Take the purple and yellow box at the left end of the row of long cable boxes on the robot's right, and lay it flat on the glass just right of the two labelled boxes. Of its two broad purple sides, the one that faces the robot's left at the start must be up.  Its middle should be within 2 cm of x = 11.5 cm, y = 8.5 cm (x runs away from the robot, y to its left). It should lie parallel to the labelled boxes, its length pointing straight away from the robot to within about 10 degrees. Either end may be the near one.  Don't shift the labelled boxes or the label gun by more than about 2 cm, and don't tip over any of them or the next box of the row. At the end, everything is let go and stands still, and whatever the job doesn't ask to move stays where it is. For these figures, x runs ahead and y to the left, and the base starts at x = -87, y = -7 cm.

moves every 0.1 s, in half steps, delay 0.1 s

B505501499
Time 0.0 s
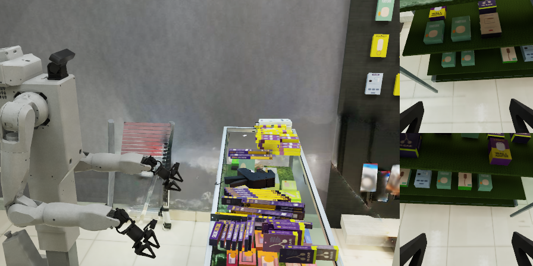C520 R455779627573566483488488401089e308742654 L477774773579561500488514402089e326742782 E500531

R498502498 B509502500
R496502500 B514503500
R498502500 B517504500
B519504500
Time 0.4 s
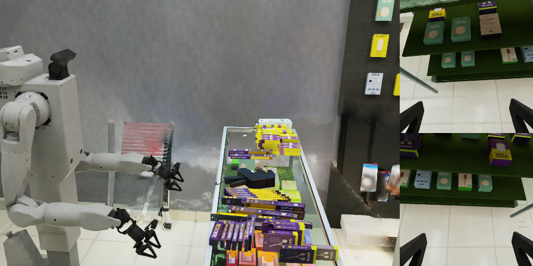C520 R456779627573566483488488401089e309742654 L478774773579562499488514402089e327742782 E500531

B519505500
B519505500
B519505500
B519505500
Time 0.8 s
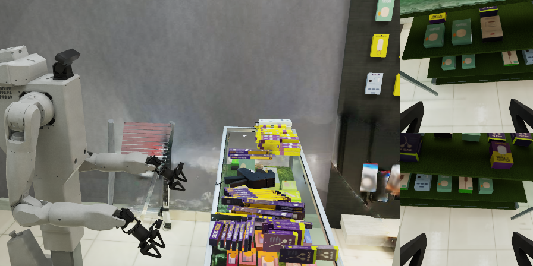C520 R461779628573566483488488401089e314742655 L483774773579562499488514402089e332742782 E500531

B519504500
B519504500
B519504500
B519505500
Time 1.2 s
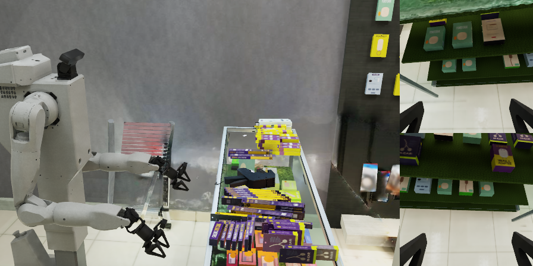C520 R466779628573566483488488401089e319742655 L488774774579562499488514402089e337742783 E500531

B519505500
B514504500
B510503500
B506502500
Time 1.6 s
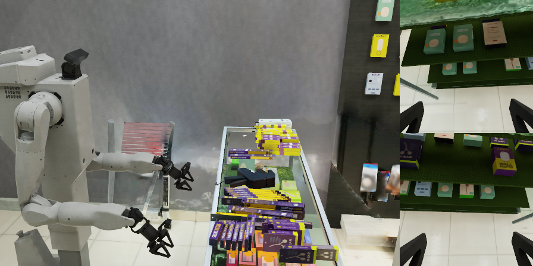C520 R470779629573566483488488401089e323742656 L492774774579562499488514402089e341742783 E500531

hold
hold
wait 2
R507456507503500488500 L505462489493506493500
R514414516507502477500 L509424479484514484500
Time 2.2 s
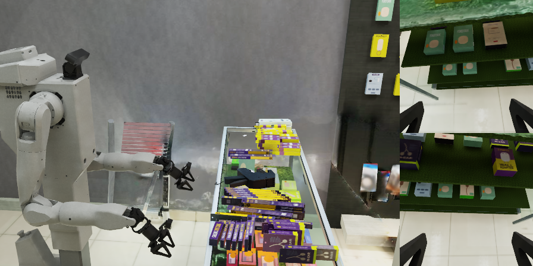C520 R471778629574565483488488401089e324742656 L493773774579561498488514402089e342742784 E500531

R521388522509502471500 L517402474481516480500
R525390527509502471500 L518404482485514480500
R529394525507502475460 L519406477488512483460
R531394520508502479460 L521406471488510487460
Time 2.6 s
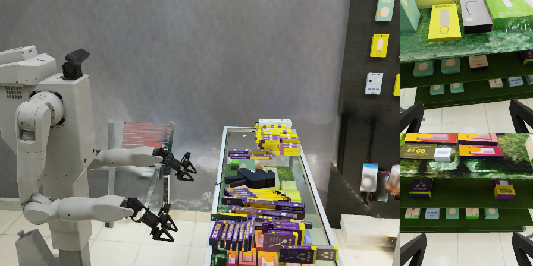C520 R475759633584552485486495401082e324742660 L496756769585550484479504402082e343742786 E500531

R535392520506502485460 L527402473491508491471
R538386517503502490470 L529398474495506493492
R543386519501500494485e562498496 L531400476497502494500
R545388519e569496490 L531402472
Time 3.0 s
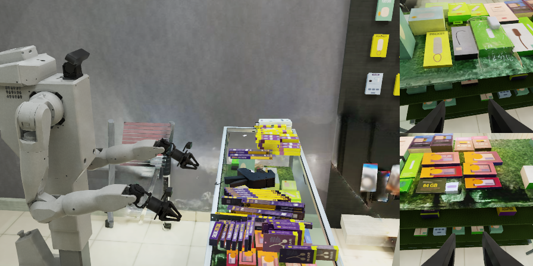C520 R481739636588545486484499401026e331742663 L500739764586545477474500403045e349741786 E500531

R549390520 L535404470
R550390516 L536404467
R558394515 L541404469e576486493
R565396518 L545404470e582482494
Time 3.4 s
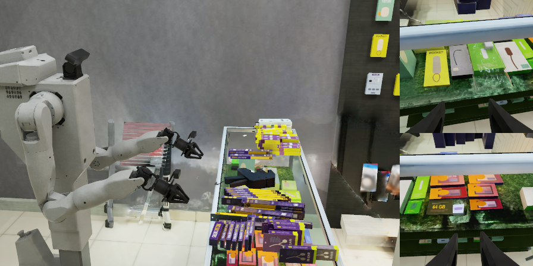C520 R490720639588545486485499401023e345741661 L506721759586545477474500403045e360740784 E500531

R577408517500500500500 L551408470
R584418512501500506500e607436285 L556410477e609448614
R588436491498500518500e625414251 L558424479502500502500e618438657
R596442476497504527500e644388257 L558438483505502505500e619426665
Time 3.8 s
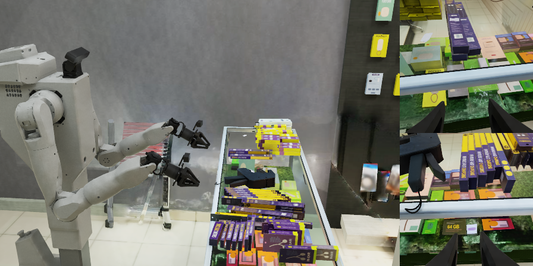C520 R501707646589544489486503401023e359735652 L515705752587542475474498404045e375734786 E500531

R598438476498502532500e652360272 L565444502509498507500e616416643
R584444476498502531500e634366310 L557446505507498505500e600420613
R576454464496504531500e622368340 L555446507506498503500e588430578
R567466458496506531500e609374366 L548460510504498503500e569444550
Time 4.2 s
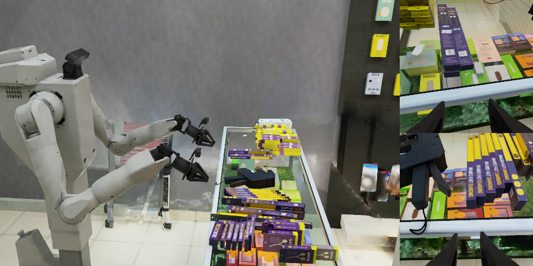C520 R511702648585551491487503401023e372726632 L522700749585547475473498404045e388726802 E500531

R559472458497506527500e592388394 L537472510
R550472464497506523500e577404420 L524484499502498502500
R542474467498506516500e559422440 L517498490e527474521
R533476474499504510500e543440456 L515496490e526470529
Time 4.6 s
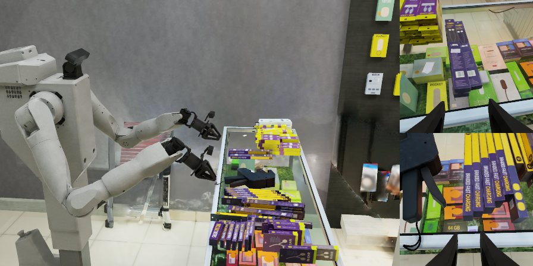C520 R519700645577563490486501401023e384713618 L528694750585548477474499403045e397718808 E500531

R524480481498502504500 L517488504
R517490488499502504500 L520480518504496500500
R514502498501500506500e517468478 L516490502e523472523
R508502503e514462466 L509496495e520468534
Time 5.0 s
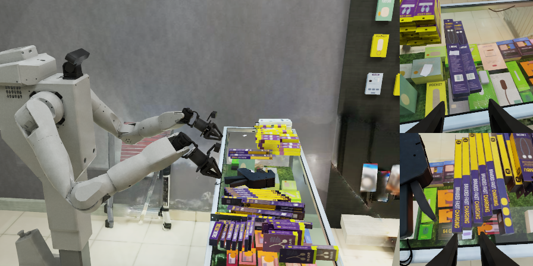C520 R523697642574566488484500401023e390704613 L531693749584550478475500403045e401714812 E500531

R506492497 L506494501
R505482477498504496500 L508490519
R503492490 L503500506
hold
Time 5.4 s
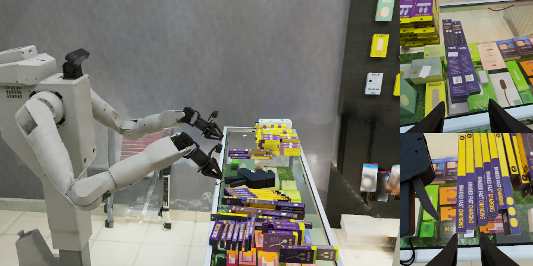C520 R524696642573567489485500401023e391700610 L531693749583550478474500403045e403710816 E500531

hold
hold
R517510508501500512482
R536520516503500524482
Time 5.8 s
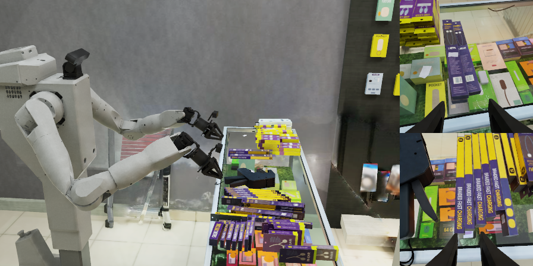C520 R524697641572568488484499401018e393699610 L532693749584550478474500403045e403710815 E500531

R556528525505498526493e566438516
R561520521504496520506e565426508
R564520500501498510506
R567528486500502502505
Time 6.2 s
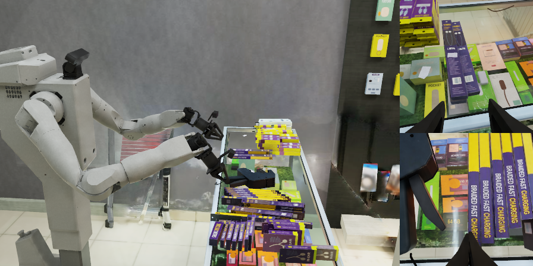C520 R533704646561579491487499401000e402691613 L532693749584550477474500403045e403710815 E500531

R537528491500502498505e522466497
R509534505500500502505e506474481
R499520504502498502505
R501514496502498500505
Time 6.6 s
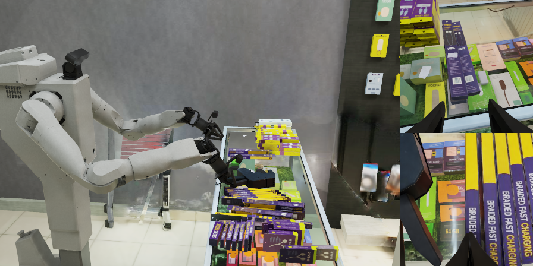C520 R540710645561579490486499401000e407684613 L532693749584550477474500403045e403710815 E500531

R500516500500500500505e502478482
R501510512500500500505e508470483
R500506518500498504505
R503504522500500502505
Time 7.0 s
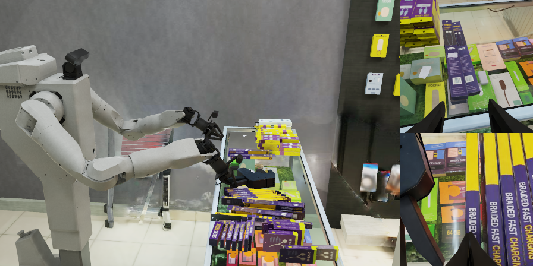C520 R540710646562578490486499401001e407680611 L532693749584550477474500403045e403710815 E500531

R502488516500500500505
R500470516502498500505e512460484
R498474502502504502523e509452477
R501474494502508500523
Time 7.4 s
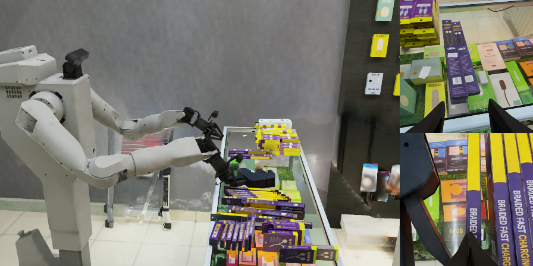C520 R540710649560579490485499401006e408678611 L532693749584550478474500403045e403710815 E500531

R506480483500508496512
R501500492e499492492
R498508498e499494494
hold
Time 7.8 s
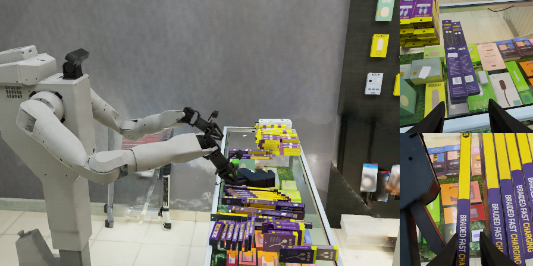C520 R540707648561579488482499402023e409673609 L532693749584550478474500403045e403710815 E500531

hold
hold
hold
hold
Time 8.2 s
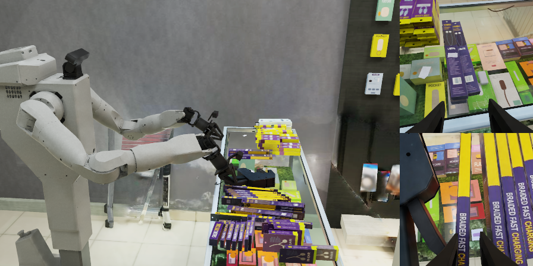C520 R540707648560579488482499402023e409673609 L532693749584550478474500403045e403710815 E500531

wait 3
R501502508500502502508
R502500516502506502508
R503506512500504500505
R502512514e507476493
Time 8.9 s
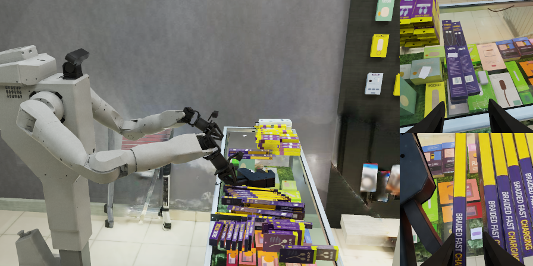C520 R540707647560579487479499402029e410673609 L532693749584550478474500403045e403710815 E500531

R499520510e504470487
R502512500
R505500491
R501514492
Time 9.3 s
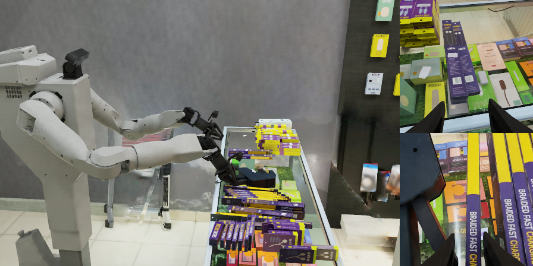C520 R541709650560579488480500402030e411669609 L532693749584550478474500403045e403710815 E500531

R500520498e503484494
R498524500e503480494
R500518498
R504510498
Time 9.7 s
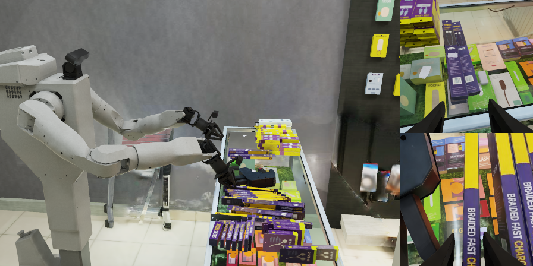C520 R540713650560579487480500402030e411667608 L532693749584550478474500403045e403710815 E500531

R502510500
R500508502e502494500
R498506502500500500478e502494498
R500502500500500500478
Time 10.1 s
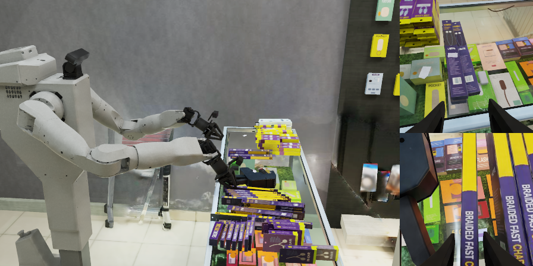C520 R540714650560579487480500402024e411667608 L532693749584550478474500403045e403710815 E500531

R502498500500500500489
hold
hold
hold
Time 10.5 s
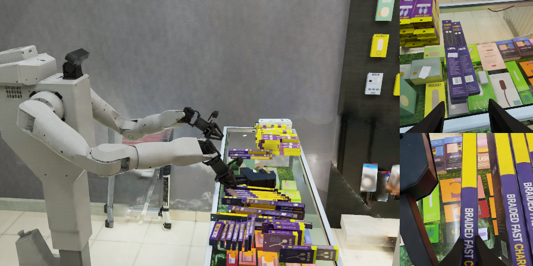C520 R541714650560579487480500402010e411666608 L532693749584550478474500403045e404710815 E500531

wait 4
R500480500 L499492494493500507500
R500458498 L499482488487498512500
R501434496502500498500 L502476482485498512500e523488487
R501420492505500495500 L501480478487498510500e524480501
R501420488506500497500e497456476 L503482490489498509500
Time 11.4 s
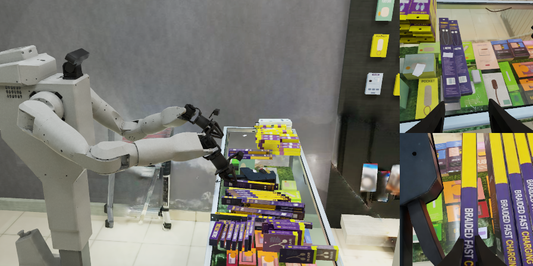C520 R541706650560579489480501402010e412663606 L531690745580554474475490404045e406710811 E500531

R499426490516500496500e493460473 L510474503489494509500
R502420498525498493500 L506478487486498514500e527482491
R503444528529496492500 L505480471484500514500e530476496
R502478552528498495500 L510480481487500512500
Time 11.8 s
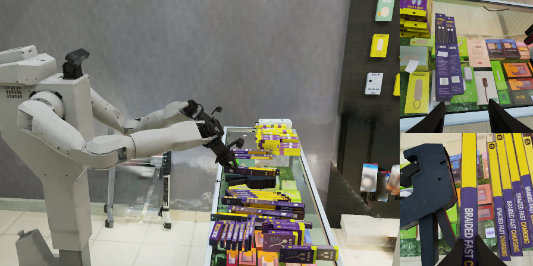C520 R541690650563578500481515403010e411657603 L532687744575559471479480404045e410707810 E500531

R502492562524498495500 L514482498491496507500
R497508577524494497500 L511486491491496507500e521476507
R500510585526494497500 L507492477489500509500e522468515
R502508578524496497500e508550529 L510486487489500509500
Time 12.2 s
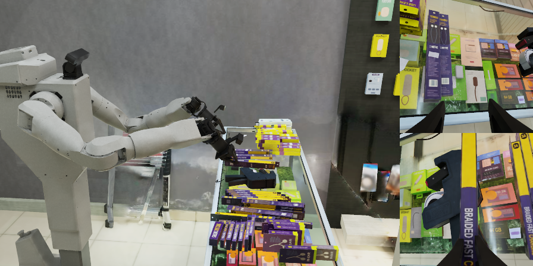C520 R542687660565575514483532407010e410659603 L533684740571562467482471406045e414703809 E500531

R501508576524496497500e506558535 L521478505491494507500
R498520583524494497500 L519486492489496509500e523466509
R498528585524494497500 L515494474489500509500e526460517
R500518585524496497500e505558544 L522488481491500507500
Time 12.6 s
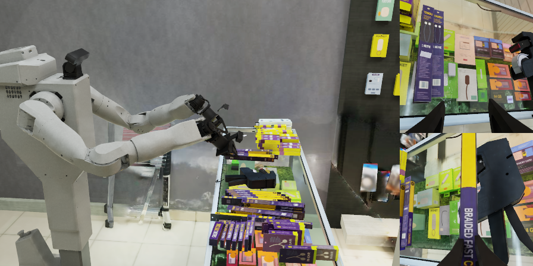C520 R543687674567569528487549414010e412667609 L536683737567565464486463408045e419697809 E500531

R502506582526498497500e506562552 L534480500491494507500
R500514585526496499500 L531488486489496509500e528464499
R497526587524494499500 L528494466489500507500e530456500
R502520580524496499500e501560558 L535492475493500505500
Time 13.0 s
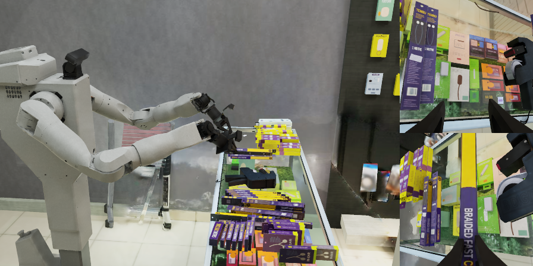C520 R543687690568561541491563423010e413676617 L541682734564567461491457410045e424691809 E500531

R503516576526498499500e500566564 L543484491492496503500
R501524587526496499500 L540496483494498503500e527462491
R495534591524494499500 L535506474e526458497
R500526579524496499500e496552565 L534504484
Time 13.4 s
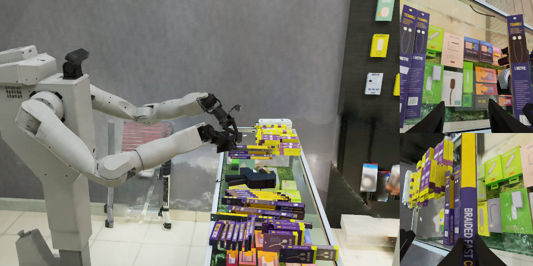C520 R545688705568551553494576435010e414685627 L548682730562567459493453412045e428684807 E500531

R500516548514498500500e494544553 L528490501
R498516547512498501500 L520500496e513472506
R496520549512496501500 L517510492e511470511
R501514540512498499500 L516508498
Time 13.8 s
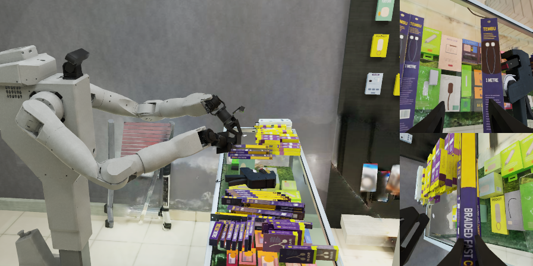C520 R545691715567544559495583444010e413691636 L553683728562567459492453412045e431679806 E500531

R502510530510500499500e496524535 L519498504
R499506526508498499500e494524535 L514500498
R497510529508498501500 L510506497e507478507
R495516527506498501500 L505506491e507476509
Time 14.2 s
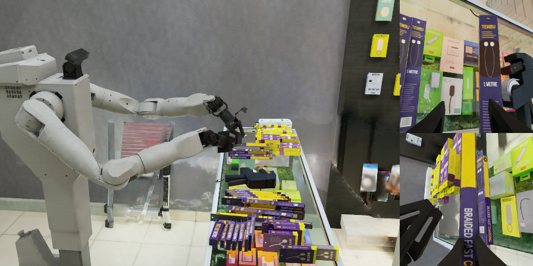C520 R546690719568539562496586449010e413694641 L556685729563567460493453412045e433676806 E500531

R497512523 L508498497
R498508518506498499500 L513490506
R500506516 L511500505
R499506512 L504504500e504488503
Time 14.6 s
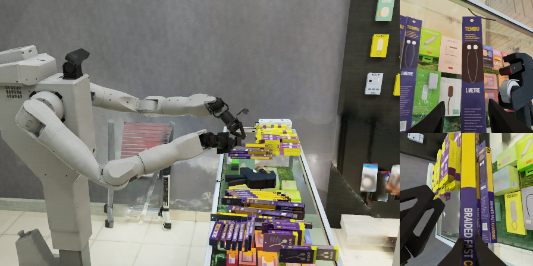C520 R545692723567538564496588452010e413695644 L557685728563567459493453412045e434673806 E500531

R499504508e497510512 L500504498e503490506
R500502504e497510510
R499506504 L502494502
R497508504 L502496502
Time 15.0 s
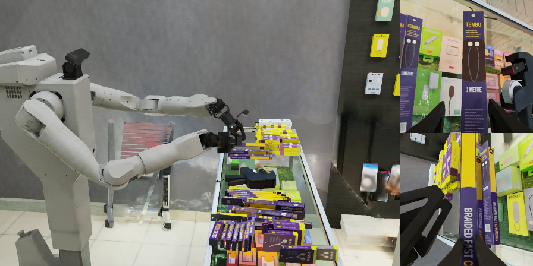C520 R546692724567537564497588453010e413696645 L558686728562567460493453412045e434672807 E500531

R498506502
R498504502
R498502502
hold
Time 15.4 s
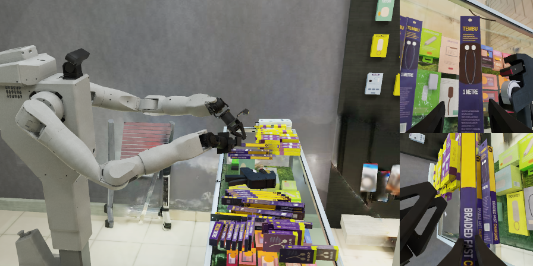C520 R546692724567537564497588453010e413696645 L558685728563566459493453412045e434672807 E500531

hold
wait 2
L513514488
L522522481
L524528479
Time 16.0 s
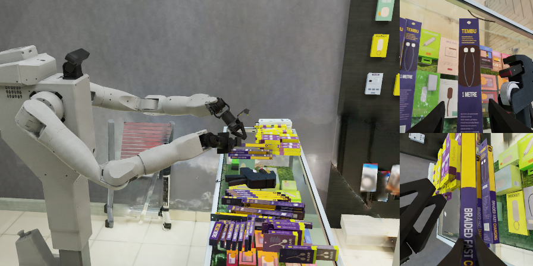C520 R545693724567537564497588453010e413696645 L560686728563566459493453412045e435672806 E500531

L517524474
L512514480
L510510487e509488489
L507512489e507488493
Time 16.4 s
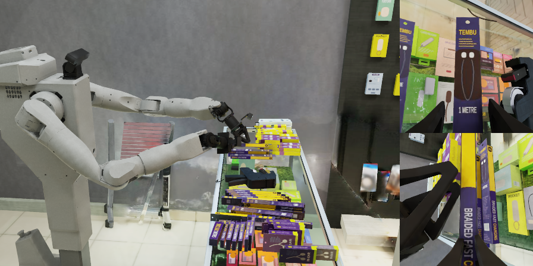C520 R546693724567537564497588453010e413696645 L563690724563566459493453412045e436672801 E500531

L507512495
L510508497
L509512493
L503510490
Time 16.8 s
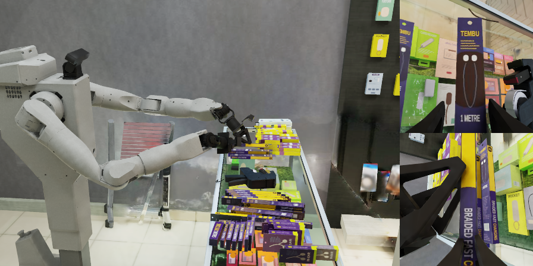C520 R546693724567537564497588453010e413696645 L564692724563566459493453412045e437670800 E500531

L499510488
L501508494
L501508496e504492500
L500508496e504492500
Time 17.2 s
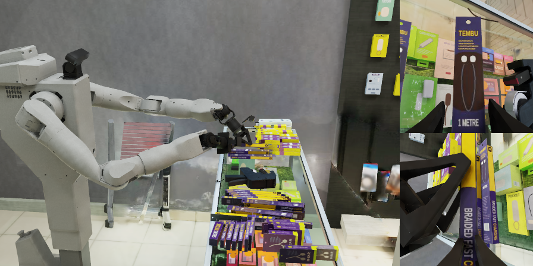C520 R546693724567537564497588453010e413696645 L565693722563566459493453412045e437670799 E500531

L500500500500500502476
L502496500500500500476
L502498500500500500487
R500504500
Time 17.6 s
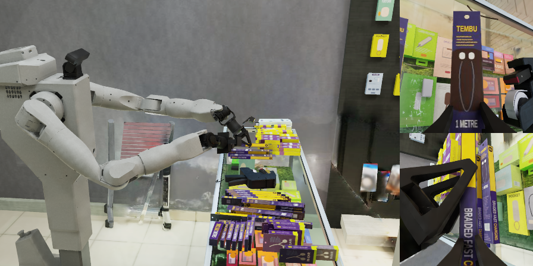C520 R546692724567537564497588453010e413696646 L564694721562567459493453412024e438669799 E500531

R500504500
R500504500
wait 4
R500502500500500500518
R500502500500500500518
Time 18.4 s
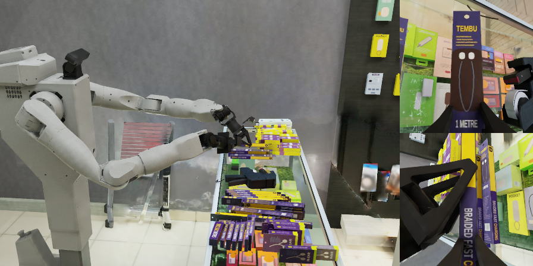C520 R546692724567537564497588453013e413696646 L564693721562567459493453412024e438669799 E500531

R500502500500500500511
hold
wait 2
R485490478
R470476455
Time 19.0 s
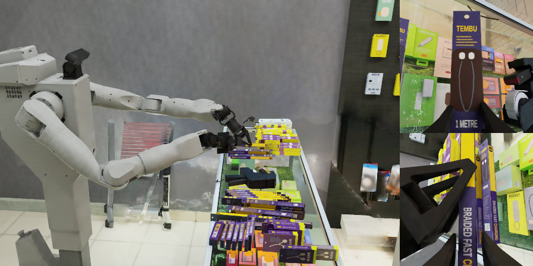C520 R545692724567537564497588453027e412696645 L565693722562567459493453412024e438669799 E500531

R475480463
R472488453e472526471 L503512506514500498500
R454488457e464536472 L505520509526500499500
R446490470 L505516505526500499500
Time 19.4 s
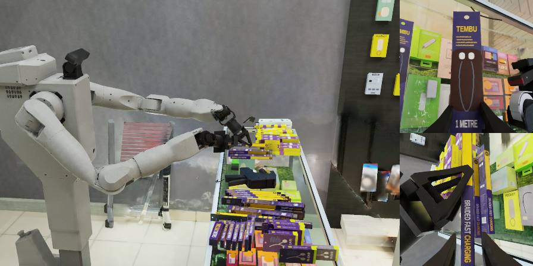C520 R540687716568537564496588453027e409699639 L565695724563569464493458409024e438668799 E500531

R448502466492502499500 L506516499524500497500
R448504452486506498500 L511526505528500497500
R456502453488508497500e465524462 L509528505524502497500
R464500452483510496500e470516465 L509540509526502499500
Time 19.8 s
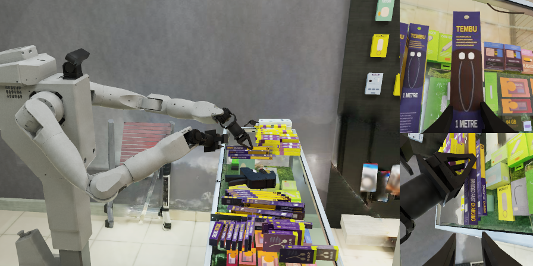C520 R529686711568540561497585448027e402704632 L567700725565573477493476403024e440666795 E500531

R465502460479510494500 L514546512528500499500e509490473
R469502478483506496500 L513538510522498499500
R480502482486506498500 L508526501514500498500
R488504481486506498500 L510520503510500497500
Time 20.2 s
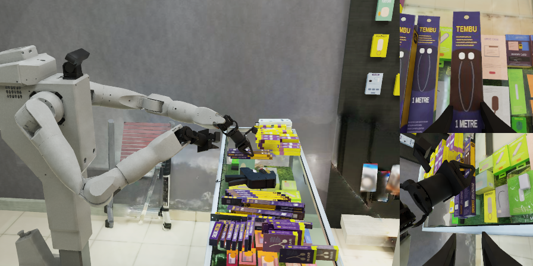C520 R523685704573545552496579439027e398706626 L569709728565576490493493400024e441666790 E500531

R488506483488504497500e496486468 L508524503508500499500
R490500487492504497500e498484466 L506528503506500501500
R494500483492504497500 L504522502506500499500
R496490484494504497500 L502518500
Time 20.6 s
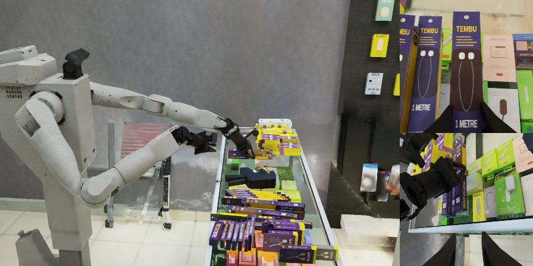C520 R520688702574548546494573432027e396704622 L570712730566575495493499400024e441666787 E500531

R497494492 L502518498
R500498496e504484479 L500520500
Re505480477 L500520500e502496498
R503494494 L500516498e502494498
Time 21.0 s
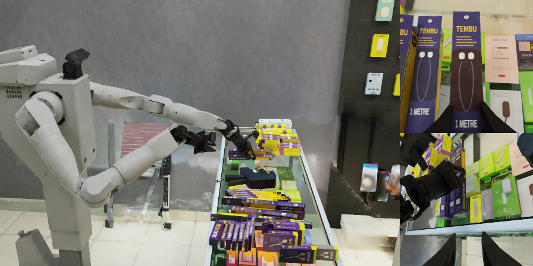C520 R519688701575549544494572431027e397703620 L571714730566575496493500400024e441666786 E500531

R505490491 L500506498
R502494500
hold
hold
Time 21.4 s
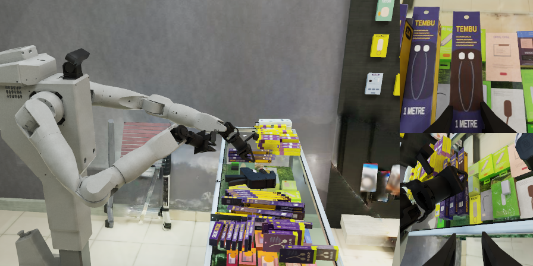C520 R520687700576549544494572431027e397701618 L571717730566575496493500400024e441666786 E500531

hold
hold
hold
R500504500
R500504500 L500504500500502502518
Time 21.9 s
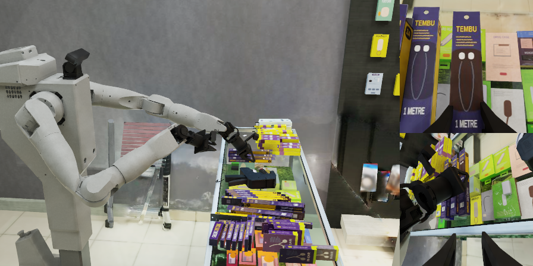C520 R520686700576548544494572431027e397701618 L571717730566575496493500400024e441666786 E500531

L500504500500502502518
L498478502502500500512
L494456501
L482430504500502498500
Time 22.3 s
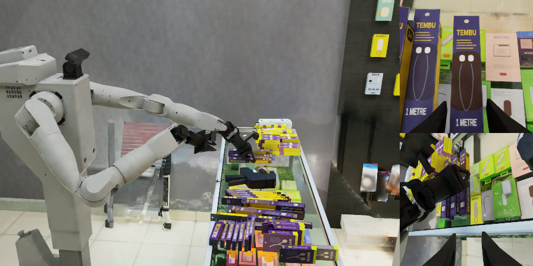C520 R520686700576548544494572431027e397701618 L570715729566575496493500400041e441665788 E500531

L474412515499502494500
L463420541499502490500
L454436556501500488500
L463464557501498490500
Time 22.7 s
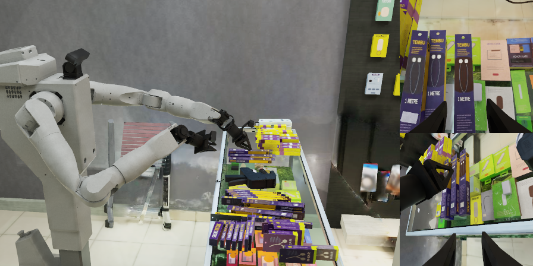C520 R520686700576548544494572431027e397701618 L564698731569572494491500400041e440661798 E500531

L473490544
L481504528500500498500
L484504516e490492533
L485500512e493488527
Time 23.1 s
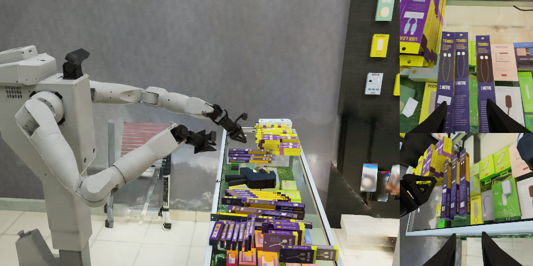C520 R520686700576548544494572431027e397701618 L560694739572569495493501400041e436660811 E500531

L490498515500500498500
L494486515
L494492519500500496500
L492496517
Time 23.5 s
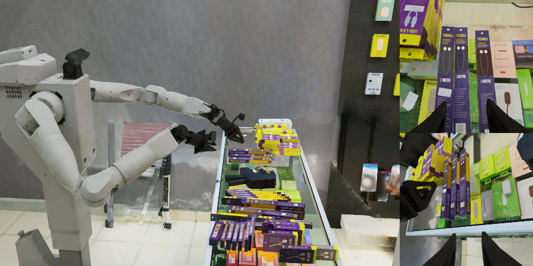C520 R520686700576548544494572431027e397701618 L557694740573568494492500400041e435659814 E500531

L495500511
L499502506
Le500492504
Le500492504
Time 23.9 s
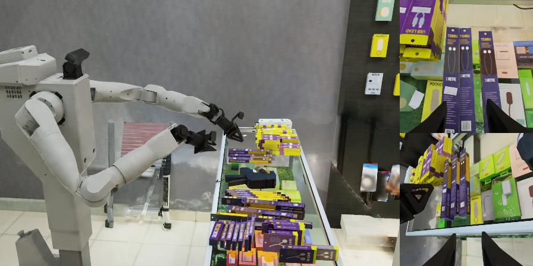C520 R520686700576548544494572431027e397701618 L556693742573568494492500400041e434659816 E500531

hold
hold
L500504502
L498506500
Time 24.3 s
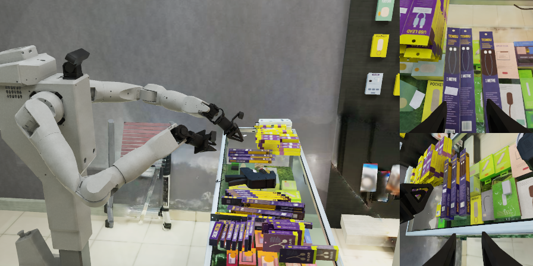C520 R520686700576548544494572431027e397701618 L556693742574568495492500400041e434658817 E500531

hold
hold
hold
hold
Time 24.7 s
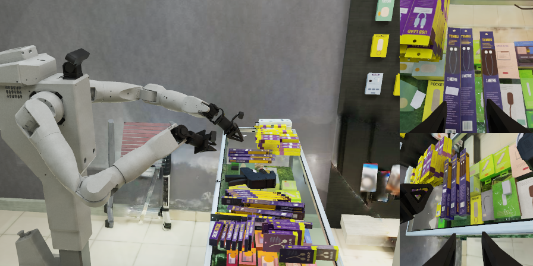C520 R520686700576548544494572431027e397701618 L556693743574568495492501400041e434658817 E500531

hold
hold
hold
hold
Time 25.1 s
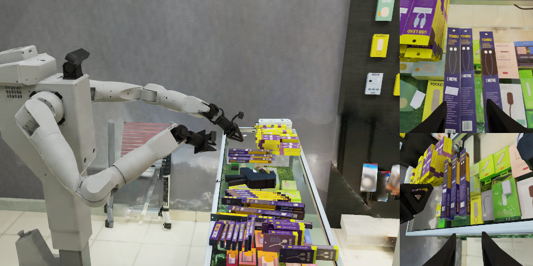C520 R520686700576548544494572431027e397701618 L556693742574568495492501400041e434658817 E500531

hold
hold
hold
hold
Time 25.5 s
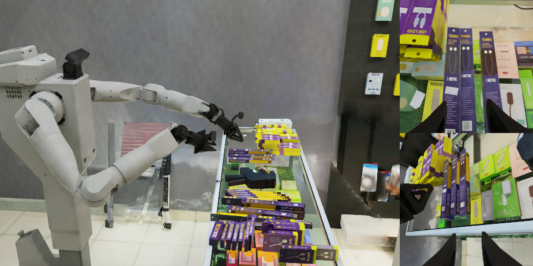C520 R520686700576548544494572431027e397701618 L556693742574568495492500400041e434658817 E500531

done
